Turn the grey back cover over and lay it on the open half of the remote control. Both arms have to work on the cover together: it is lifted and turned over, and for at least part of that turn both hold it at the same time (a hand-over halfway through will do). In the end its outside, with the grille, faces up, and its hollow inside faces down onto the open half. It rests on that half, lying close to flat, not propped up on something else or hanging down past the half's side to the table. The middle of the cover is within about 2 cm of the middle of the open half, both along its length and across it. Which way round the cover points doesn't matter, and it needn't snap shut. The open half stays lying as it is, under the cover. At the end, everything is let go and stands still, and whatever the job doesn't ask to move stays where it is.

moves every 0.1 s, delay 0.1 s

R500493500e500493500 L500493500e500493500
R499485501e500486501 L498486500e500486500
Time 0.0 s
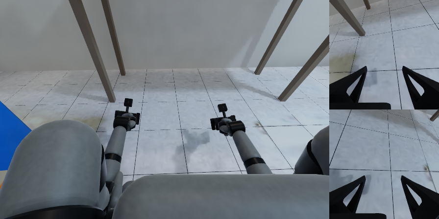C547 R586663375514568572598478502089e575606260 L445657381488564576598519500089e455606263

R499479501e500480501 L499480500e500480500
R500477501e500478501 L498478500e500478500
R500477501e500477501 L499477500e500477500
R499477501e500477501 L499477500e500477500
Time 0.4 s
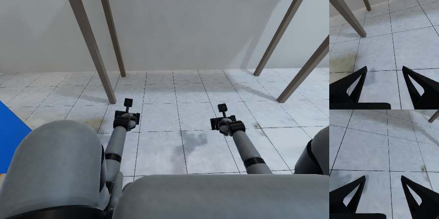C547 R586663375514568572598478502090e575607260 L445657381488564576598519500089e455606263

R499477500e500477501 L499477500e500477500
R499477500e500477500 L499477500e500477500
R500477501e500477501 L499477500e500477500
R500476501e500477501 L499477500e500478500
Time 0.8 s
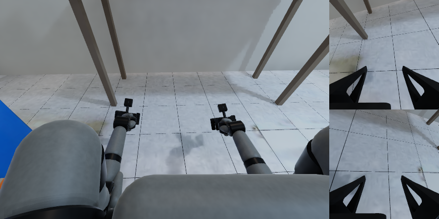C547 R586663375514568572598478502090e575607260 L445657381488564576598519500089e455606263

R499477501e500477501 L499478500e500478500
R499477501e500477501 L499478500e500478500
R500476501e500477501 L499478500e500477500
R500477500e500477500 L499478500e500477500
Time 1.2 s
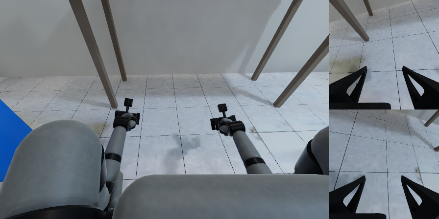C547 R586663375514568572598478502090e575607260 L445656381488564576598519500089e455606263

R499477501e500477500 L499478500e500477500
R499477501e500477501 L499479500e500478500
R499477501e500477501 L499479499e500478500
R500477500e500477500 L500478500e500478500
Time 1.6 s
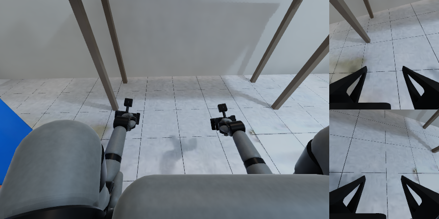C547 R586663375514568572598478502090e575607260 L445656381488564576598519500089e455606263

R500477500e500477500 L500478500e500477500
R499477501e500477501 L500478500e500477500
R499476501e500477501 L500478500e500478500
R499477501e500477501 L499478500e500478500
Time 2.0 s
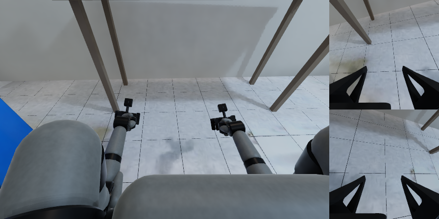C547 R586663375514568572598478502090e575607260 L445656381488564576598519500089e455606263

R500477501e500477501 L499478500e500478500
R500476501e500477501 L500478500e500477500
R499477500e500477500 L500478500e500477500
R499477500e500477500 L499478500e500477500
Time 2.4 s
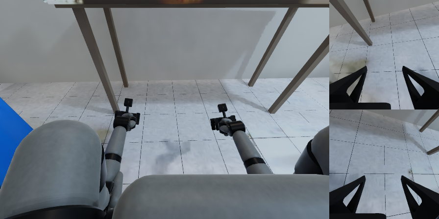C547 R586663375514568572598478502090e575607260 L445656381488564576598519500089e455606263

R499477501e500477501 L499478500e500477500
R500476501e500477501 L500478500e500478500
R500476501e500477501 L500478500e500478500
R499477501e500477501 L499478500e500478500
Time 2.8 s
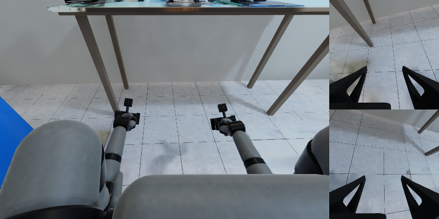C547 R586663375514568572598478502090e575607260 L445656381488564576598519500089e455606263

R499477501e500477501 L499478500e500477500
R499476501e500477500 L500478500e500477500
R500477500e500477500 L500478500e500477500
R500477501e500477500 L500478500e500477500
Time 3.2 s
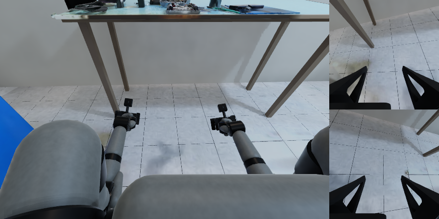C547 R586663375514568572598478502090e575607260 L445656381488564576598519500089e455606263

R499477501e500477501 L499478500e500478500
R499476501e500477501 L499478500e500478500
R499477500e500477500 L499478500e500477500
R500477501e500477500 L500478500e500477500
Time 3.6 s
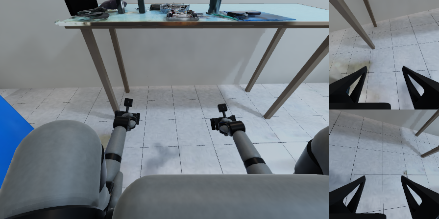C547 R586663375514568572598478502090e575607260 L445656381488564576598519500089e455606263

R500477501e500477501 L500478500e500477500
R499476501e500477501 L500478500e500478500
R499477500e500477500 L499478500e500478500
R500477501e500477501 L499478500e500477500
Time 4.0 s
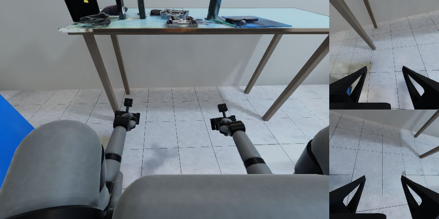C547 R586663375514568572598478502090e575607260 L445656381488564576598519500089e455606263

R500477501e500477501 L500478500e500477500
R499476501e500477501 L500478499e500477500
R499477500e500477500 L499478500e500478500
R499477501e500477500 L499479500e500478500
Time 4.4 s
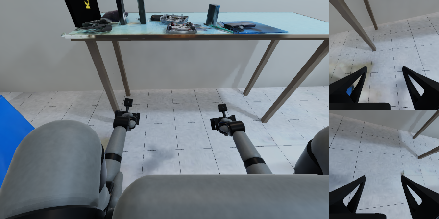C547 R586663375514568572598478502090e575607260 L445656381488564576598519500089e455606263

R500477501e500477501 L499478500e500478500
R500483501e500483501 L500484500e500483500
R499490500e500490500 L500491500e500490500
R499495500e500495500 L499497499e500496500
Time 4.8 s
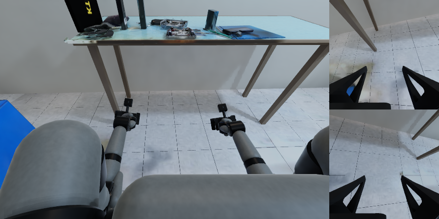C547 R586663375514568572598478502090e575607260 L445656381488564576598519500089e455606263

R499497501e500497501 L499499499e500497500
R500497501e500497501 Le500497500
R500497501e500497501 L499498500e500497500
R499498501
R499498500
hold
hold
R500498501
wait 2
R500492500e500492500 L500492500e500492500
R500485500e500485500 L500485500e500485500
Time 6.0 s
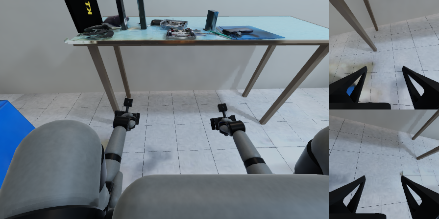C547 R586663375514568572598478502090e575606260 L445656381487564575598519500089e455606263

R500480500e500479500 L500480500e500479500
R500478500e500478500 L500478500e500477500
R500477500e500477500 L500477500e500477500
R500477500e500477500 L500478500e500477500
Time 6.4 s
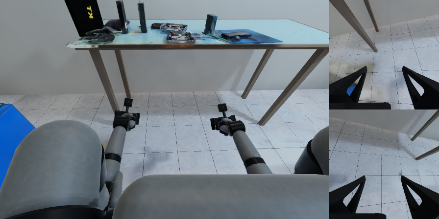C547 R586663375514568572598478502090e575607260 L445656381487564575598519500089e455606263

R500478500e500477500 L500478500e500478500
R500478500e500478500 L500478500e500478500
R500478500e500478500 L500478500e500478500
R500478500e500477500 L500477500e500477500
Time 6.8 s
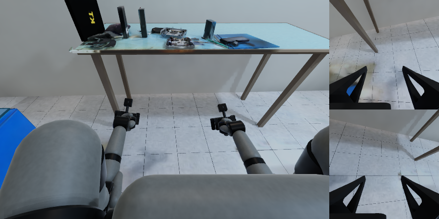C547 R586663375514568572598478502090e575607260 L444656381487564575598519500089e455606263

R500477500e500477500 L500477500e500477500
R500477500e500477500 L501477500e500477500
R500477500e500478500 L500478500e500478500
R500477501e500478500 L500478500e500478500
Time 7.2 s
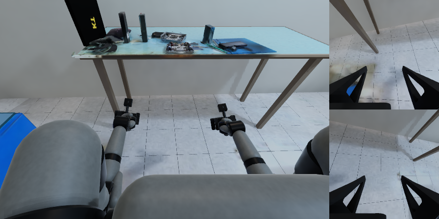C547 R586663375514568572598478502090e575607260 L445656381487564575598519500089e455606263

R500477501e500477500 L500477500e500478500
R500477500e500477500 L500477500e500477500
R500477500e500477500 L500478500e500477500
R500478500e500477500 L500478500e500477500
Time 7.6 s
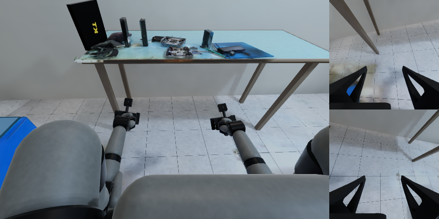C547 R586663375514568572598478502090e575607260 L445656381488564576598519500089e455606263

R500478500e500477500 L500478500e500478500
R500477501e500477500 L500478500e500478500
R500477501e500477500 L500479500e500478500
R500477500e500477500 L500479499e500478500
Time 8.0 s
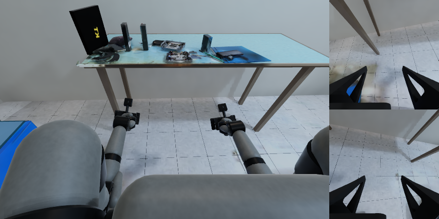C547 R586663375514568572598478502090e575607260 L445656381488564576598519500089e455606263

R500478500e500477500 L500479500e500477500
R500478500e500477500 L500479500e500477500
R500477501e500477500 L500478500e500478500
R500477501e500477500 L500478500e500478500
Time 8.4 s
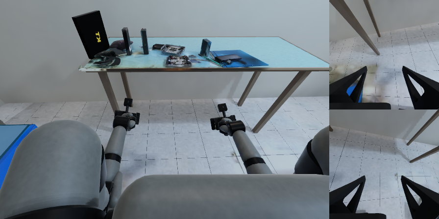C547 R586663375514568572598478502090e575607260 L445656381488564576598519500089e455606263

R500477500e500477500 L500479500e500478500
R500477500e500477500 L500479499e500477500
R500478500e500477500 L500478500e500477500
R500478500e500477500 L500478500e500478500
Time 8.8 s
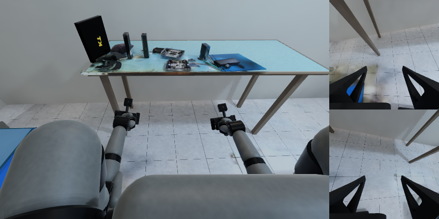C547 R586663375514568572598478502090e575607260 L445656381488564576598519500089e455606263

R500477500e500478500 L500479500e500478500
R500477501e500477500 L500479500e500478500
R500477501e500477501 L500479500e500477500
R500478500e500477500 L500478500e500477500
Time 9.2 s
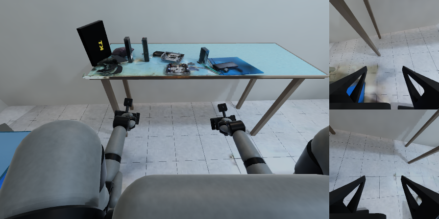C547 R586663375514568572598478502090e575607260 L445656381488564576598519500089e455606263

R500477500e500477500 L500478500e500477500
R500477500e500477500 L500478500e500478500
R500477500e500477500 L500478500e500478500
R500478500e500477500 L500478500e500478500
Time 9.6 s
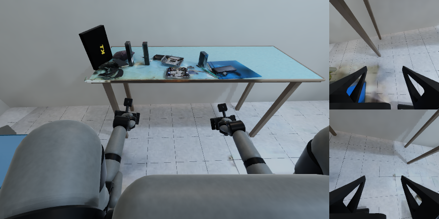C547 R586663375514568572598478502090e575607260 L445656381488564576598519500089e455606263

R500477501e500477501 L500479500e500478500
R500477501e500477501 L499479500e500478500
R500478500e500477500 L500478500e500477500
R500478500e500477500 L500478500e500477500
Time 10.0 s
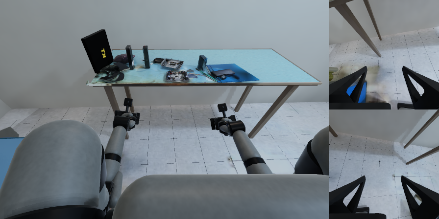C547 R586663375514568572598478502090e575607260 L445656381488564576598519500089e455606263

R500477500e500477500 L500478500e500477500
R500477501e500477500 L500478500e500478500
R500478500e500477500 L500478500e500478500
R500477500e500477500 L500478500e500478500
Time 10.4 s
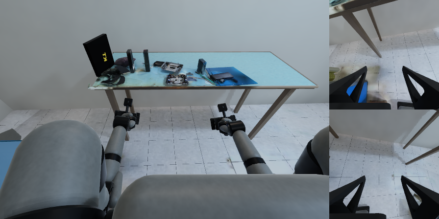C547 R586663375514568572598478502090e575607260 L445656381488564576598519500089e455606263

R500477500e500477500 L500478500e500477500
R501484500e500483500 L500484500e500483500
R500491501e500490500 L500491500e500491500
R500496501e500496500 L500497499e501496500
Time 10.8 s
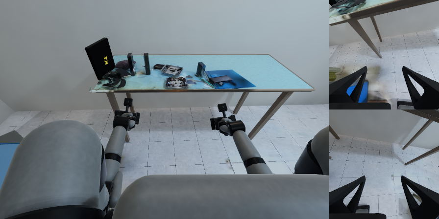C547 R586663375514568572598478502090e575607260 L445656382488564576598519500089e455607263

R500497500e500497500 Le501498500
Re500498500 Le500498500
Re500498500 Le500498500
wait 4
R496481501501497501500 L502479494505504497500
R492463503503494503500 L504459488510509494500
R490453504505492505500 L504454485512512493500
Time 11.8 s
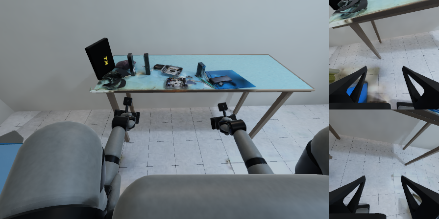C547 R585659376512568573598479504090e577607259 L446650380492561579599516497089e453607260

R491455503505491505500 L500462484512511494500
R493457501505491506500 L504466486513512493500
R493458500504490506500 L504466487512512493500
R492457501505489506500 L503466488512512493500
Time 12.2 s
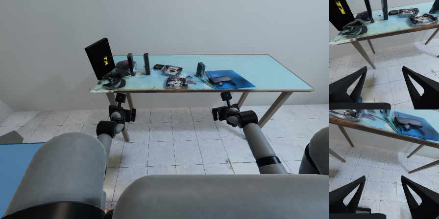C547 R580639378497562578598486515090e583605256 L447634375511545588598508484089e447608247

R491455503506489506500 L504465489513512493500
R492455503506489506500 L504467488513512493500
R491454502506489506500 L504467488513512493500
R491454502505489506500 L504465488513512493500
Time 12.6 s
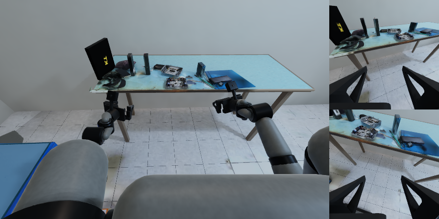C547 R576623378479555581595493529090e588602255 L449620371530527592595502469089e444608239

R491451504506489506500 L504464488513512493500
R491450505506490506500 L504461487513512493500
R491451504506491505500 L504460487513512493500
R490451504505492505500 L505454486514512493500
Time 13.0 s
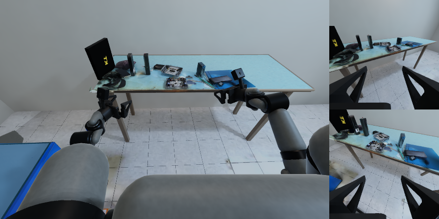C547 R572605379464546581591498542090e592599257 L451606366546506588589499454089e444608235

R491450504505492504500 L505450484513512493500
R495468502503495502500 L502467490508507497500
R499485501 L500487496503502499500
R500497500 L500498499
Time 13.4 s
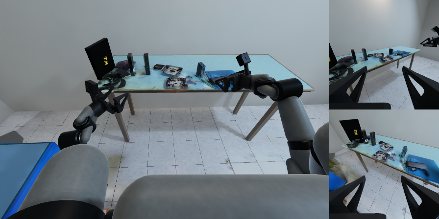C547 R569590381455540580587499549090e595596261 L452592362557491582582500443089e443608234

hold
hold
hold
B505500500
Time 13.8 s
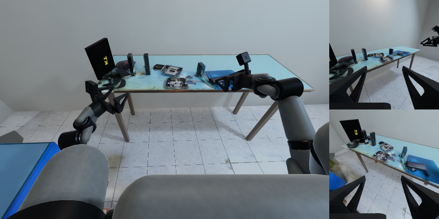C547 R569590381455540580587499550090e595596261 L452592362557491582582499443089e443608234

B510500500
B515501500
B518501499
B519501499
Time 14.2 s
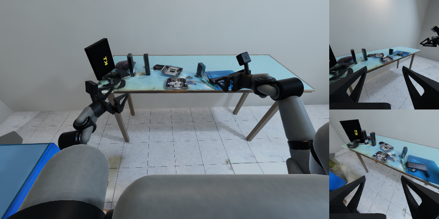C547 R569590381455540580587499550090e595596261 L452592361557491582582499443089e444608234

B519501499
B519501499
B519502499
B519502498
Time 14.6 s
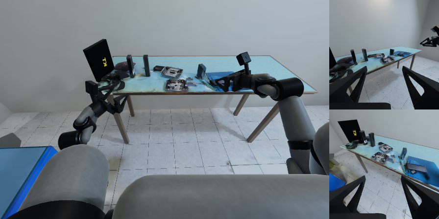C547 R569590381455540580587499550090e595596261 L452592361557491582582499443089e444608234

B520502498
B520502498
B520502499
B520502499
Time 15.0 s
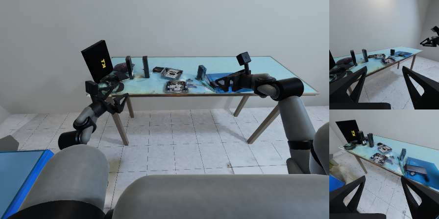C547 R569590381455540580587499550090e595596261 L452592361557491582582499443089e444608234

B519502499
B519502498
B519502498
B519502498
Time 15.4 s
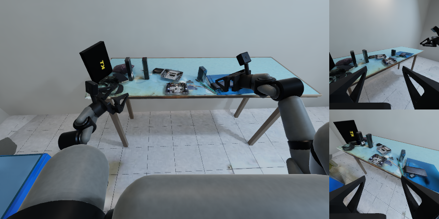C547 R569590381455540580587499550090e595596261 L452592361557491582582499443089e444608234

B520502498
B520501499
B520501499
B519501499
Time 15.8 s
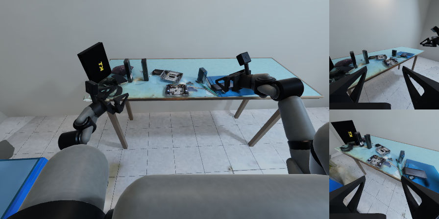C547 R569590381455540580587499550090e595596261 L452592361557491582582499443089e444608234

B519502498
B519502498
B519502498
B519502499
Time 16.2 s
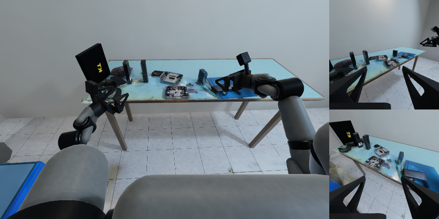C547 R569590381455540580587499550090e595596261 L452592361557491582582499443089e444608234

B519502499
B519502499
B520502499
B520502498
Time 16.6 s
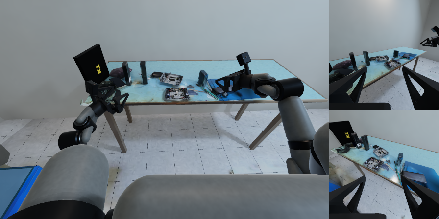C547 R569590381455540580587499550090e595596261 L452592361557491582582499443089e444608234

B520502498
B520502498
B519502499
B519501499
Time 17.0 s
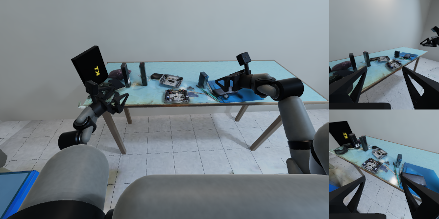C547 R569590381455540580587499550090e595596261 L452592361557491582582499443089e444608234

B519501499
B519501498
B520502498
B520502498
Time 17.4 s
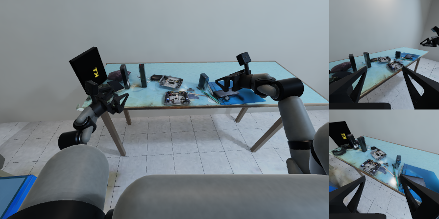C547 R569590381455540580587499550090e595596261 L452592361557491582582499443089e444608234

B520502499
B519502499
B519502499
B519502498
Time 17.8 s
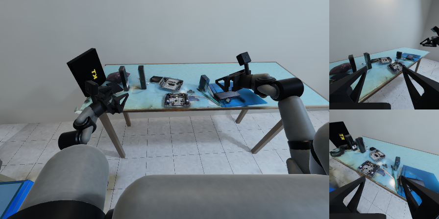C547 R569590381455540580587499550090e595596261 L452592361557491582582499443089e444608234

B519502498
B520502498
B520502499
B520501499
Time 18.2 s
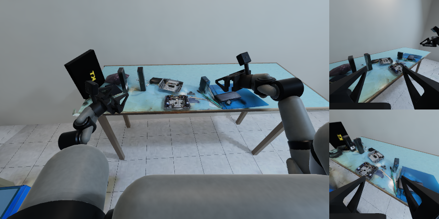C547 R569590381455540580587499550090e595596261 L452592361557491582582499443089e444608234

B519501498
B519501498
B519502498
B519502499
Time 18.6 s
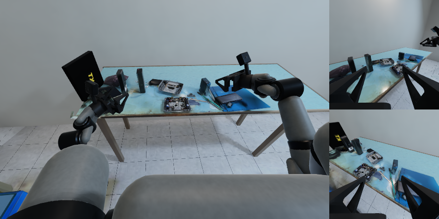C547 R569590381455540580587499550090e595596261 L452592361557491582582499443089e444608234

B519502499
B519502499
B520502499
B520502498
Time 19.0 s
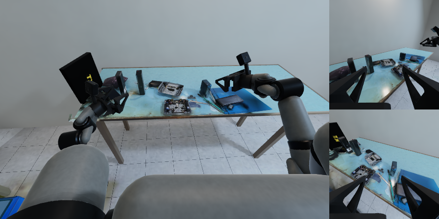C547 R569590381455540580587499550090e595596261 L452592361557491582582499443089e444608234

B520502498
B519502498
B519501498
B519501499
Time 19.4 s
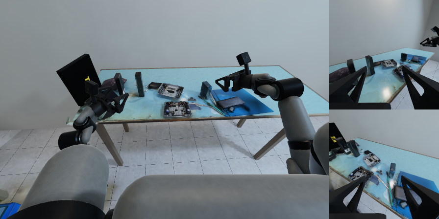C547 R569590381455540580587499550090e595596261 L452592361557491582582499443089e444608234

B519501499
B520502499
B520502498
B520502498
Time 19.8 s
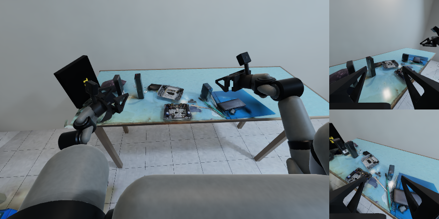C547 R569590381455540580587499550090e595596261 L452592361557491582582499443089e444608234

B519502498
B519502499
B519502499
B519501499
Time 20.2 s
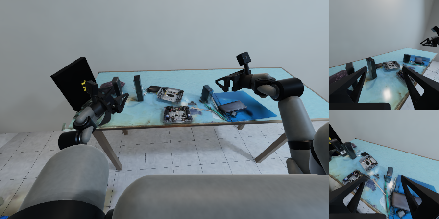C547 R569590381455540580587499550090e595596261 L452592361557491582582499443089e444608234

B520501498
B520501498
B520501498
B519502499
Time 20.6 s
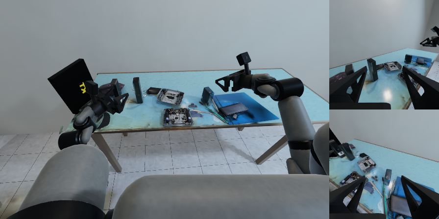C547 R569590381455540580587499550090e595596261 L452592361557491582582499443089e444608234

B519502499
B519502499
B519501498
B519501498
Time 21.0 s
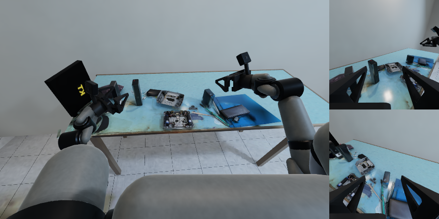C547 R569590381455540580587499550090e595596261 L452592361557491582582499443089e444608234

B519501499
B520501499
B520501498
B515501499
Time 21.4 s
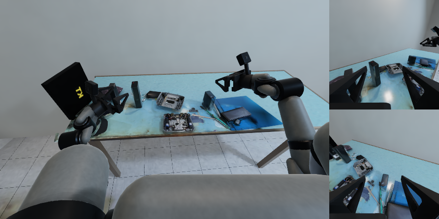C547 R569590381455540580587499550090e595596261 L452592361557491582582499443089e444608233

B510501499
hold
hold
hold
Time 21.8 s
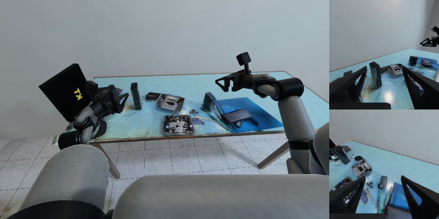C547 R569590381455540580587499550090e594596261 L452592361557491582582499443089e444608234

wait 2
R490509500496504503494
R479520500492507506494
R473521500492506507500
R474519500492507508493
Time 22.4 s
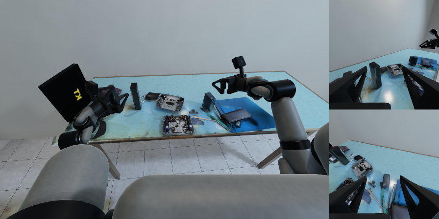C547 R565596380457544579589506544083e590598262 L452592361557491582582499443089e444608234

R475521500491510508493
R477517499493507507500
R478516499492507508493
R478519500490510508493
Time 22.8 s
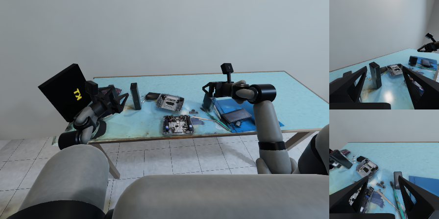C547 R556603380461549578592520533074e578603265 L452592361557491582582499443089e444608234

R480513500493506506500
R479513499492506507494
R482518499490510508493
R473521500488512511489
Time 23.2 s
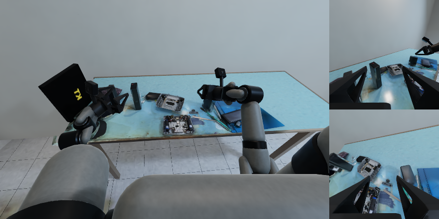C547 R548611380466556576593534517061e563606268 L452592361557491582582499443089e444608234

R470523499488511511493
R472521500488511510492
R473520500488511510500
R475520501488510510500
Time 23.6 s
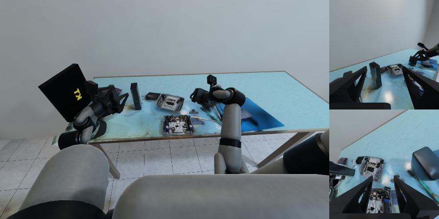C547 R539620380468563571589546499051e546606270 L452592361557491582582499443089e444608234

R479517502490509509500e456484509
R486513503492507507500e463484508
R488510503494505506500
R490508504496504504500
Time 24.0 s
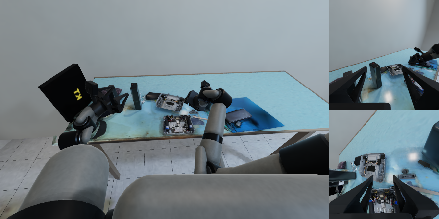C547 R532628380469569566582554483050e532601273 L452592361557491582582499443089e444608234

R494508504497503503500
R498507503497503502500
R498505503498503501500e489491504
R497503504498503501500e488490504
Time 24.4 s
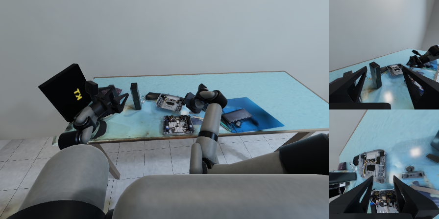C547 R529632381468571563580556477050e528599274 L452592361557491582582499443089e444608234

R494501505499502503500
R497505503498502502500
R499501503
R500498502
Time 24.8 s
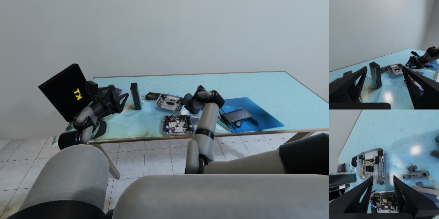C547 R528635381467572562577558474050e525597276 L452592361557491582582499443089e444608234

R501496502
R501497502
R502496502
R502497502
R501497502
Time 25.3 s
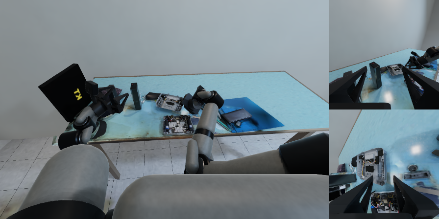C547 R527635382467571562577558474050e525597276 L452592361557491582582499443089e444608234

R501497501
hold
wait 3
R497505506
R494510511
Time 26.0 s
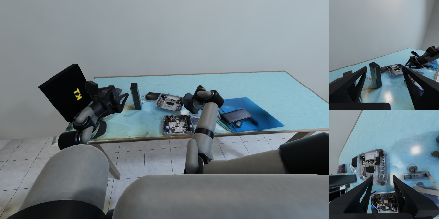C547 R528635383469572562577557473050e525596277 L452592361557491582582499443089e444608234

R492510512
R494503510
R495502508
R496503507
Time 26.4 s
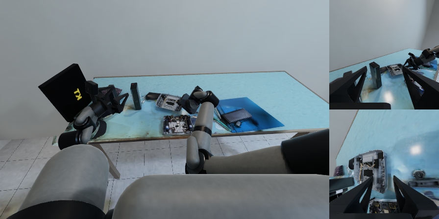C547 R525639386469572562577557473050e526595279 L452592361557491582582499443089e444608234

R496504506
R497503506
R498500505
R498501504
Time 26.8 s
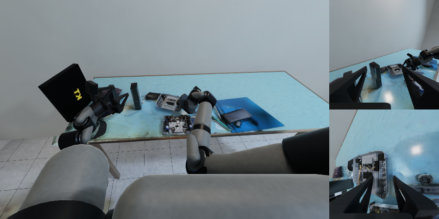C547 R524641388468572562577557473050e527594280 L452592361557491582582499443089e444608234

R499502505
R498503505
R500501503500500500460
R500499501500500500460
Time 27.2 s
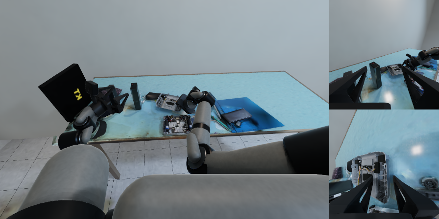C547 R523642390468572562577558473037e527593281 L452592361557491582582499443089e444608234

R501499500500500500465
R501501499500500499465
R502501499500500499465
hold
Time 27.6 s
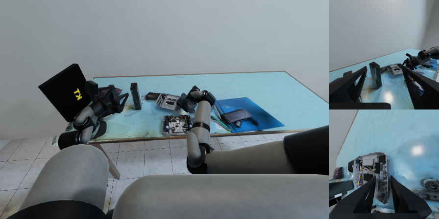C547 R523641390468571562577558473036e527592282 L452592361557491582582499443089e444608234

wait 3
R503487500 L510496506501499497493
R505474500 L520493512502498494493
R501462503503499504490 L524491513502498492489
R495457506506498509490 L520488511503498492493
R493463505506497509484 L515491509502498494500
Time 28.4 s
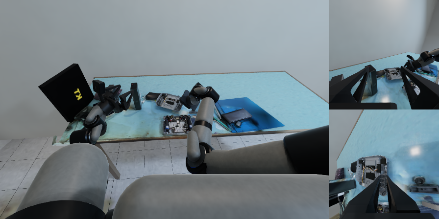C547 R526634390468571563577558473008e527592282 L459591365555485582582493444077e447610236

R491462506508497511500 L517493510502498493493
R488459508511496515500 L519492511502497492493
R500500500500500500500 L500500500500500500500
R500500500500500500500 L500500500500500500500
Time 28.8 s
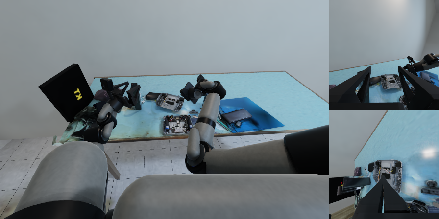C547 R525622392459560568570569482000e526591282 L466588368552478583583487445068e452611239

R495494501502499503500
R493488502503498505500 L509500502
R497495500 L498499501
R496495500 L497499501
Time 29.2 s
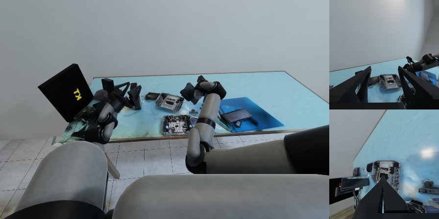C547 R525623392459561568570568481000e526592282 L467588368553478582582487444068e452611239

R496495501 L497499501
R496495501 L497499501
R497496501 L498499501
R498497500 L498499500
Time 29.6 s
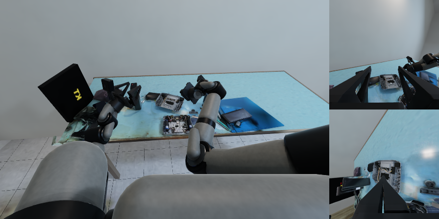C547 R524622392458560568570569482000e526591282 L467589368552478582582487444068e452611239

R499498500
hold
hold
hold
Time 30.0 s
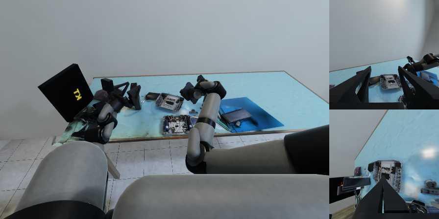C547 R524622392457560568570570483000e526592282 L466588368552478583582487445068e452611239

R501507493498502497536
R503515486495504494536
R503520484494505493528
R503515489496503497508
R503510492497502497516
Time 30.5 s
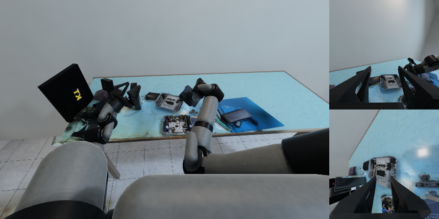C547 R524626388463565566573564477035e524593280 L466588368552478583582487445068e452611239

R503508492497502497516
R502509492497502496509 L501498500
R502509493497502497500
R502507494498502497500
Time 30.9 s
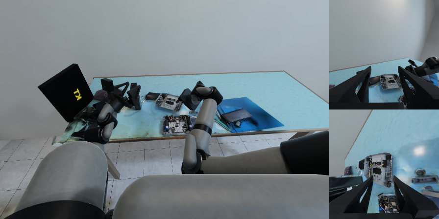C547 R525630385466568565575561474050e523594278 L466589368552478583582487445068e452611239

R502505495499502498500
R502506494498502498500
R503507494498503497500
R502503496499502498500
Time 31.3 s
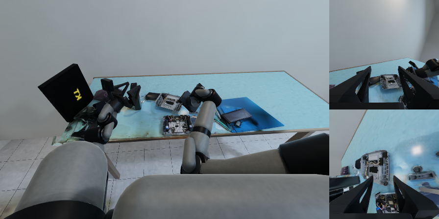C547 R525632383469570564575559471050e523595276 L466589368552478583582487445068e452611239

R501501498
R502500499
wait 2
R498508505
R496514510
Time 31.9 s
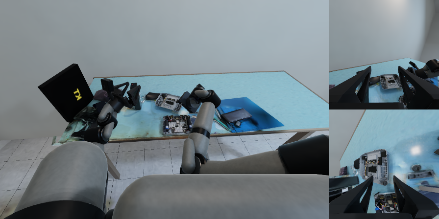C547 R525633383471571564576558470050e522595276 L466589368552478583582487445068e452611239

R495515510
R498505510
R498503509
R498506507
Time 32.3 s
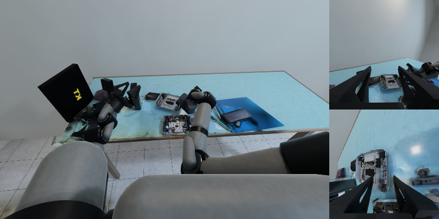C547 R523638386471571564575559469050e523594278 L466589368552478583582487445068e452611239

R499507505
R500504506
R501501505
R500502505
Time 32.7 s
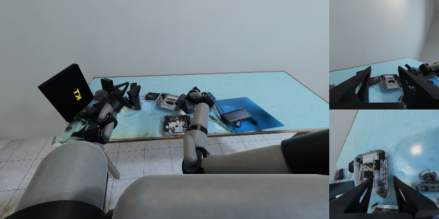C547 R522641388471571564575558469050e524593279 L466589368552478583582487445068e452611239

R500504505
R500505504
R501502503500500499460
R502500501500500499460
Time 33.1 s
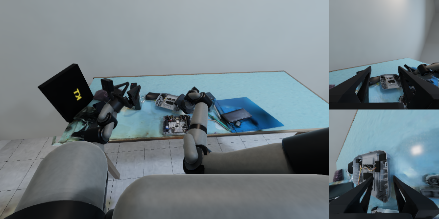C547 R521642390471571564575558470044e524592280 L466589368552478583582487445068e452611239

R503500500500500499464
R503500500500500499464
R502501500500500499464
R502501500
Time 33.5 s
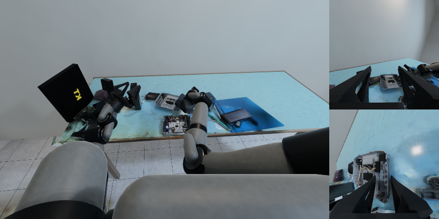C547 R522642390471571564576558470037e525592281 L466589368552478583582487445068e452611239

R502501500
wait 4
R501497499
R502494499
R502490500
R500488500
R498485501
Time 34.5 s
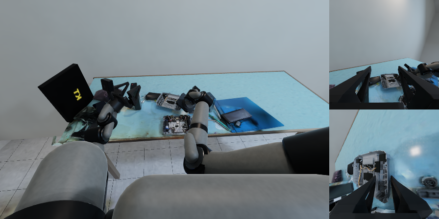C547 R523641390472572564576557469037e525592281 L466589368552478583582487445068e452611239

R498484502
R496486502
R494488503
R494490503
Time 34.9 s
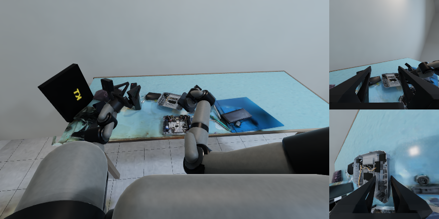C547 R525639390473572564577556469037e525592281 L466589368552478583582487445068e452611239

R493490503
R493491502
R493492502
R495492503
R497495501
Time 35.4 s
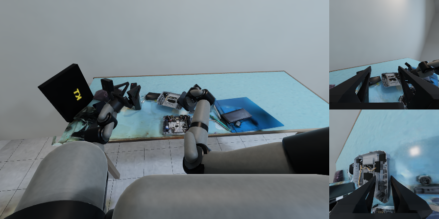C547 R524638390472572564576557469036e524592281 L466589368552478583582487445068e452611239

R498497500
R499497500
hold
hold
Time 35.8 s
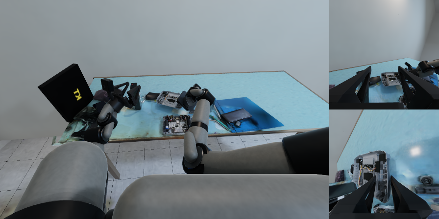C547 R524637390472571564576557470036e524592281 L466589368552478583582487445068e452611239

R502486501 L507497505501499497465
R504474501 L513495509501499494465
R502463503503499504490 L517493509501499493478
R499457506507498507490 L512494508501498494500
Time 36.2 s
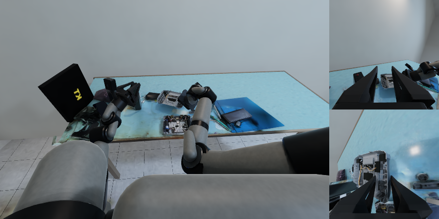C547 R525631389470571564575559470036e523591281 L470587370549475583582483446030e455612241

R500464506507498507490 L509496506501499495500
R496467506508497510490 L510497506501499495500
R493465507510496513490 L512497507501498494500
R493466508511496514490 L515497507501498492500
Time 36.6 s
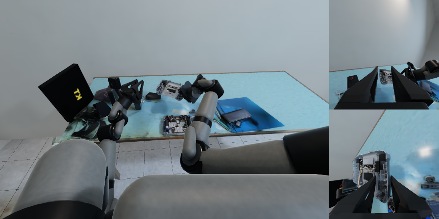C547 R523619391461561569569569478036e523590282 L474586372546470584582478447032e458613243

R492469508512496514490 L513496507501498492500
R491474508512496513490 L512496507501498492500
R491478508511496513490 L512495507502498493500
R491481508511497513490e517509499 L512496508502498493500
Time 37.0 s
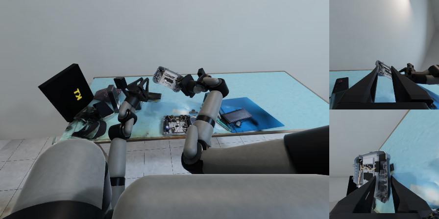C547 R518606395446539574554584495036e524590283 L479585374540464584581470449032e464614245

R489480509511497514490e519510498 L512496508501498492500
R490485508510496512490 L512496508501498492500
R488483509511495513490 L512495507501498493500
R489479510512496513490 L511495508501498493500
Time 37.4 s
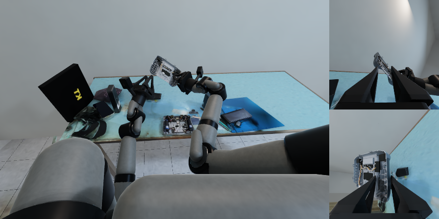C547 R513599398436516575536593511036e529593282 L484583377534459585579463451032e470614248

R489480509511497513490 L511494509502498492500
R489479509511497513490e517501504 L511494510502498492500
R490480509510497512490e519500505 L510495510501499494500
R493487506507497507490 L506495507501499496500
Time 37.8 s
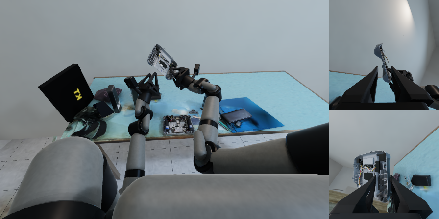C547 R507590402432489572515595529036e533593284 L488582381526454585576455452032e476614251

R495487505505498505490 L504495506501499497500
R496485505505499504490 L504496506500500497500
R497485505505499504490 L504497506
R498489504504499504490e510498504 L504497505500500498500
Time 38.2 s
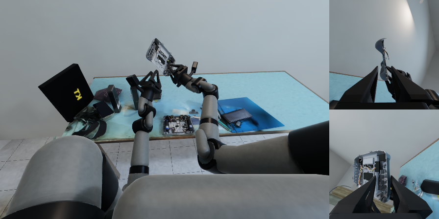C547 R505586403431481570509594534036e535592285 L489580383524453585575454453032e478613253

R499492503503499503490e511499503 L504499504
R500494503502500501490 L504498504500500498500
R499493503502500502490 L502497504500500498500
R497490502503499503490 L503497503501500498500
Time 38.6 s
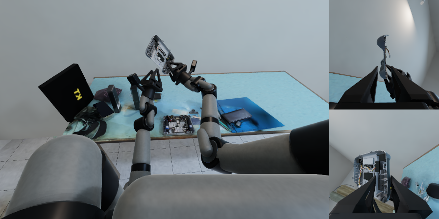C547 R504583404432476569505593537036e538592287 L489580384523452585574452453032e479613255

R499492502503499502490 L503498502
R501495502 L503499501
R502497501 L503498501
R502498501 L502499501
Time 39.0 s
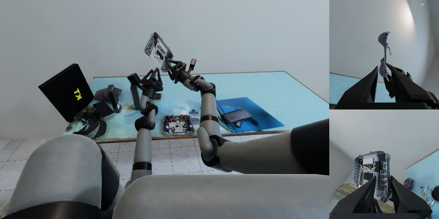C547 R503581405431473567502592539036e538591287 L489579385522451585574451453032e480612256

R502499501 L502499500
R502499501 L502499500
R502499501
hold
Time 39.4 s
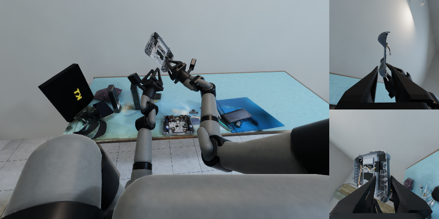C547 R503581405431472567502592540036e538591287 L490579385522451585574451453032e480612256

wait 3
L503495508
L506492515
L507488516
L504490509
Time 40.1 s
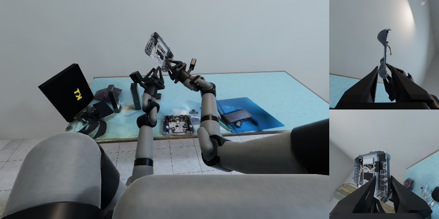C547 R503581405431472567502592540036e538591288 L492578388522451585573451453032e480611259

L502494508
L502496508
L502495509
L501494507
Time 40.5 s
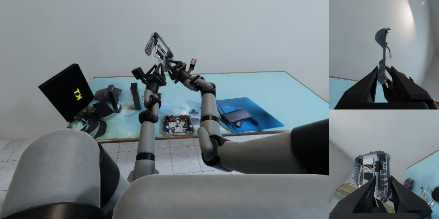C547 R503581405431472567502592540036e538591288 L493576391522451584573451452032e481610263

L499497505
L499498505
L499497506
L499495507
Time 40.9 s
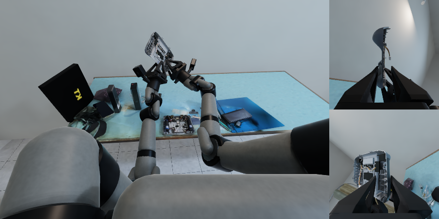C547 R503581405431472567502592540036e538591288 L495575393523451584573451452032e482609265

L499496505500499499467
L497498503499499500467
L497500501499499500481
hold
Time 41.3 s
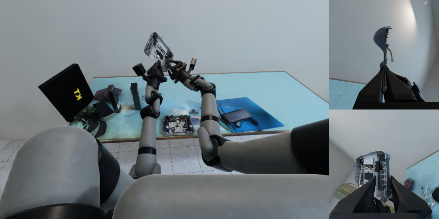C547 R503581405431472567501592540036e538591288 L494575395521452585573450454005e482608266

L500498499500500500496
L500498499500500500496
L500498499
L500498499
L500498499
L500498499
L501498500
L501498500
L501498500
L501498500
L501498500
L501498500
L501498500
L501498500
L501498500
R499500501501499504490 L501498500502499505496
R497501502502497508490 L500498500503497509495
R495502503504495512490 L500499500504496512496
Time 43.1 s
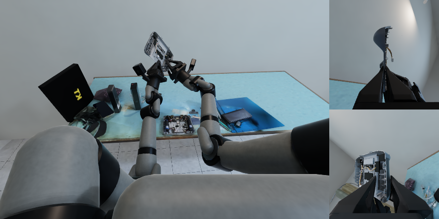C547 R502581405432468566497591541036e539590288 L494574395521452585576453455005e482608266

R495502503504494513490 L500500501505495513496
R495501503504495512490 L501499501505495513496
R495499503504495511490 L501498501504496512496
R496498502502497506531 L500497501503498507496
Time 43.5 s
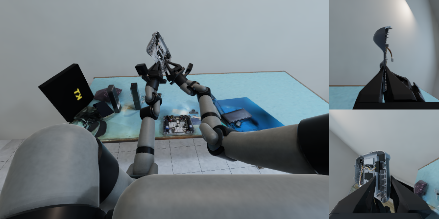C547 R500582406434453559478587545036e542585293 L493575395523451584586470458005e480608267

R499497501501499501531 L500497500
R500498500501500499528 L501497500
R500498499501500500509
hold
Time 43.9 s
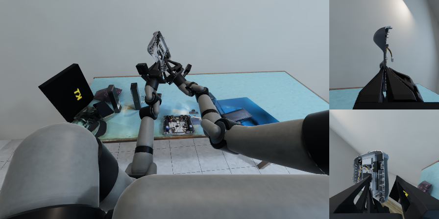C547 R499582407435451557476586546064e543582296 L494575395525450583587474458005e479608268

hold
hold
R508505492
R517511485
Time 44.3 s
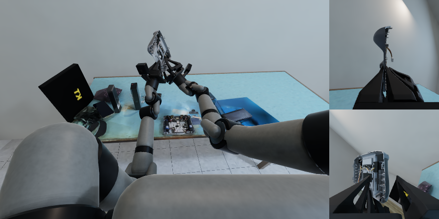C547 R500581406435450557476585547065e544583295 L494574395525450583587474458005e479608268

R522520481 L503506492499498506496
R523526482 L507514484499496512496
R523522480499499497505 L509518480499495514496
R526515478501499496505 L507519481499495514496
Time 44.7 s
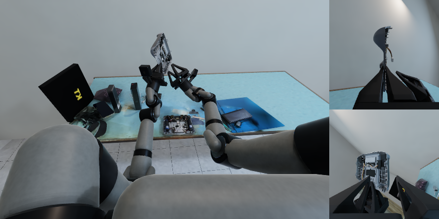C547 R508587400434450557476585547066e545591288 L496577392528453583590484460005e477609265

R523510482501500496500 L504512485499496511496
R520511484503499491500 L505511483499495512496
R519508483506498486500 L507513480499494515496
R523506483508498482500 L509517478499494518496
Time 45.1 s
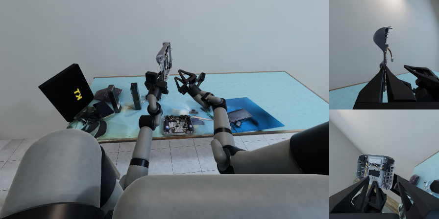C547 R517591393429454554484585551069e551597282 L499582385532458585594502466005e473611258

R522505484508498482500 L507519480498494518496
R519507483507498482506 L507516480499494517496
R520507483507498483506 L508514480499494517496
R520505484508497483505 L507513481499493518496
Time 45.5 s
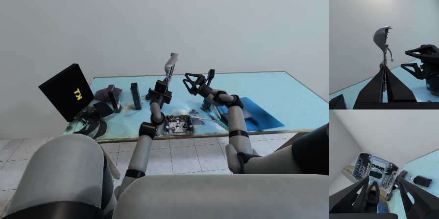C547 R525591387419467548503580560073e561600278 L503589377535468588593526472005e468613250

R520506485508497482500 L506514481499493518496
R520505485508498482500 L506513481499494517496
R520503485508498482500 L506513481499494517496
R520505484507498482505 L506512481500493518496
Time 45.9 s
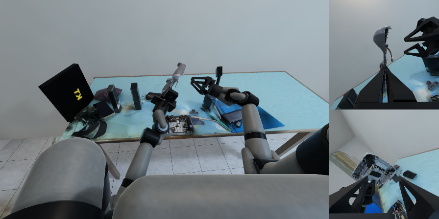C547 R533593381411483542520569569076e572600274 L507595370536478591585549479005e464613244

R521505484507498483505 L505512481500493518496
R521504484508498483500 L505512482500494517496e501500482
R521505485508498482500 L504511483500494517496e504500482
R522505484508498482500 L505512483499493517496
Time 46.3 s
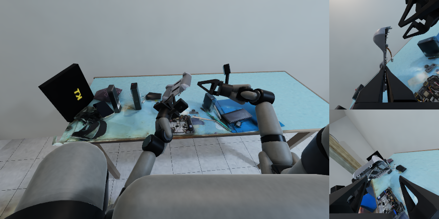C547 R541594375408501539533555577080e583599269 L510601363533487594570570485005e462613238

R522504484508498483500 L507511483499494517496
R524504484508498483505 L505511483500494517496
R524505484507498482505 L504512484499494517496
R525504484507498482505 L505512484499494517496
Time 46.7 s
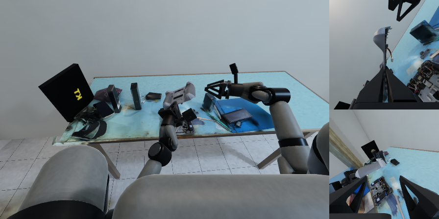C547 R549595369409519538542536583083e592596264 L513607356527496596551585489005e462613234

R525504483508498482500 L504511485500494517496
R526505482508499483500 L504513486500494518496
R526506481507498483500 L504516486499494518496
R525507481506498484500 L504516488499495516496
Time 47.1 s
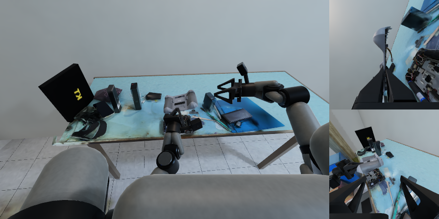C547 R559595363415536539547515587086e600593256 L515611351520501598529595493005e461612231

R521505484505498487500 L502512491499496513496
R517505486503499490500 L501510493499496510496
R512505490502499493500 L500506495500497507496
R505503494501499497500 L501507496500498505496
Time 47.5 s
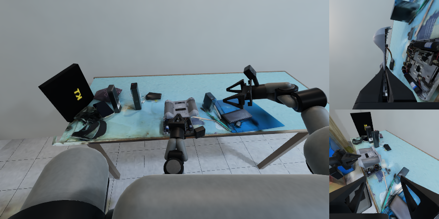C547 R567597358422546541547501588086e605591250 L516617347515506599512599493005e461612231

R501501497 L500507497500498504496
L500508497500498504496
L500505498500497504496
Re504495498 L500504498501497503496
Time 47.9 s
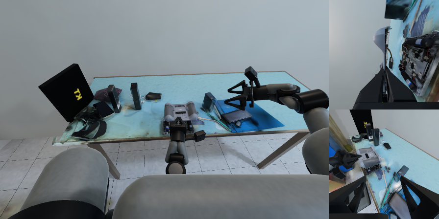C547 R568598357422548541546500589086e605590249 L517621346513507599505600492005e461612230

Re504495498 L501504498500498502496
L500504498500498503496
hold
hold
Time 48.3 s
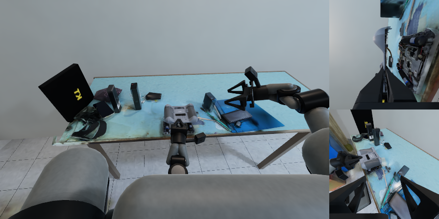C547 R568598357422548540546500589086e606589248 L517623345511508599500600492005e462612230

L499497499
L499497500
L500497499
L500498500
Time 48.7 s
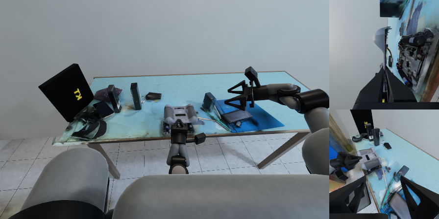C547 R568598357422548540546500589086e606589248 L517623345510508599501600492005e463612230

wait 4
L496499503 B497497500
L493499506 B493494500
L491499509 B490490500
L490498510 B488488500
L491497510 B487487500
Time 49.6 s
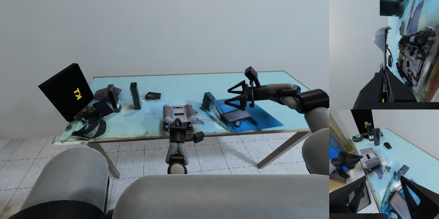C547 R568598357422548540546500589086e606589248 L515623347509508599501600492005e462612231

L490498509 B487487500
L489497510 B487487500
L490497510 B487487500
L490496510 B487487500
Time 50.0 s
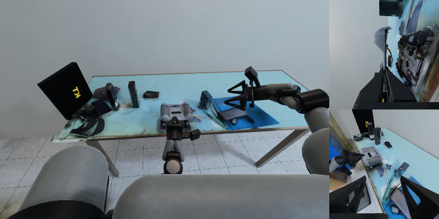C547 R568598357422548540546500589086e606589248 L512624351510508599501600491005e461612233

L493496507 B490490500
L496497503 B493493500
L499497501 B496496500
L499497501
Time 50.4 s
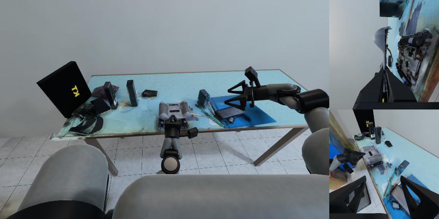C547 R568598357422548540546500589086e606589248 L510624352509508599501600492005e460612234

L499497501
L499497501
L499497501
L498497501
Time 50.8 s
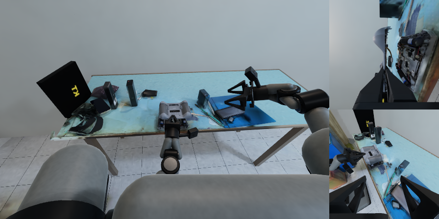C547 R568598357422548540546500589086e606589248 L510624352510508599501600492005e460612234

L499497501
hold
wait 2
L500509500
L499516501
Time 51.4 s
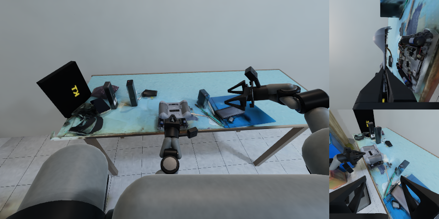C547 R568598357422548540546500589086e606589248 L510623353510508599501600492005e460612234

L499520500501500501496
L501512500
L501509500
L500509500
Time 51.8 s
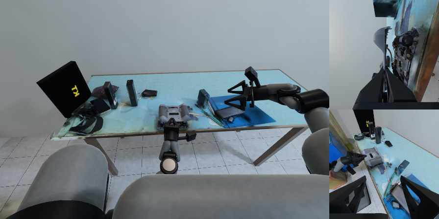C547 R568598357422548540546500589086e606589248 L510630353510507599500600493005e461613235

L500509500
L501508500
L501504500
L500504500
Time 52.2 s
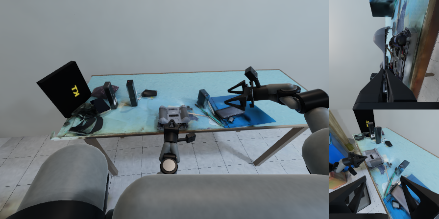C547 R568598357422548540546500589086e606589248 L510633353510507599500600493005e462613235

L500505500
L501507500
L501503500e507500496
Le506500496
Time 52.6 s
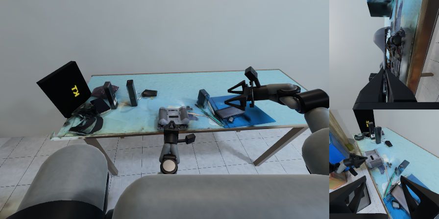C547 R568598357422548540546500589086e606589248 L510635353511507599500600493005e463613235

hold
L501499499
L501498499
L501498499
L501498500
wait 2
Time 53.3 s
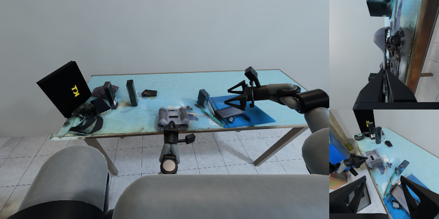C547 R568598357422548540546500589086e606589248 L509635353510507599500600493005e464613234

hold
hold
L500499499500501500523
L500499499500501500523
L500499500500500500518
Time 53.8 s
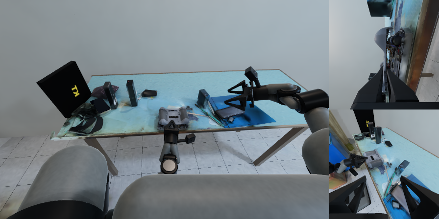C547 R568598357422548540546500589086e606589248 L510635353510506599500600493016e464613234

hold
hold
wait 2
L499500494
L499499488
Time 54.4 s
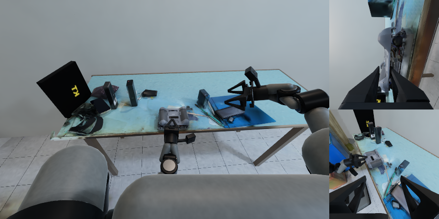C547 R568598357422548540546500589086e606589248 L510635353510506599501600494026e464613233

L497499479
L498498472
L494493472499501500524
L490490477499501500524
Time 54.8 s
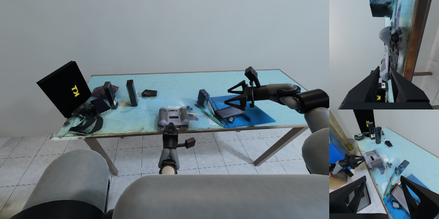C547 R568598357422548540546500589086e606589248 L508633344510506599501600494036e461612227

L488490483500500500514
L493496490e497496487
L488492489
L480482488
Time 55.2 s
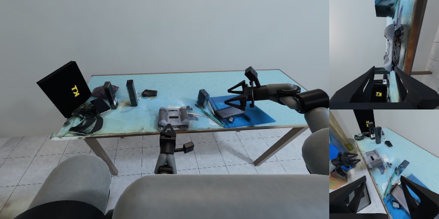C547 R568598357422548540546500589086e606589248 L504630339510505599502600494049e456610221

L484486491
L495499495
L500505498
L500502500
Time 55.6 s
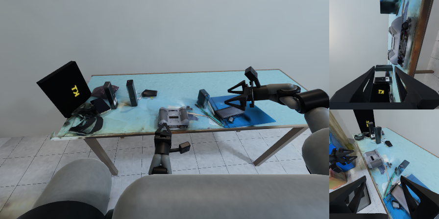C547 R568598357422548540546500589086e606589248 L500625337510504599501600496049e453608218

L500502500
L500502500
hold
hold
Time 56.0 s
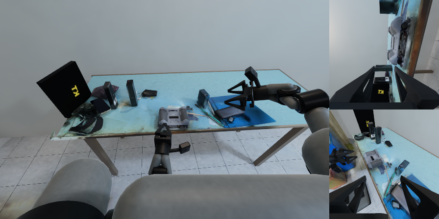C547 R568598357422548540546500589086e606589248 L500625337510505599501600495049e453608218

hold
hold
hold
hold
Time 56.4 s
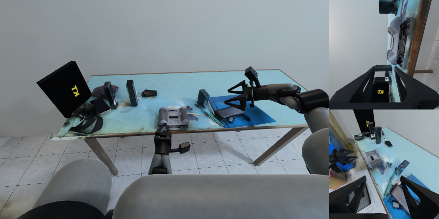C547 R568598357422548540546500589086e606589248 L500626337510505599501600494049e453608218

hold
hold
hold
hold
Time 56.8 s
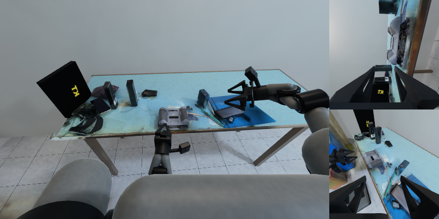C547 R568598357422548540546500589086e606589248 L500626337510506599501600494049e453608218

hold
hold
hold
hold
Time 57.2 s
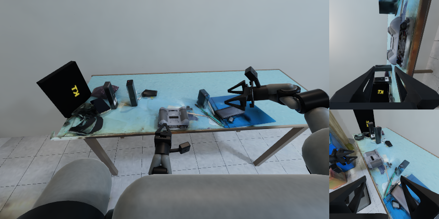C547 R568598357422548540546500589086e606589248 L500626337510506599501600494049e453608218

done
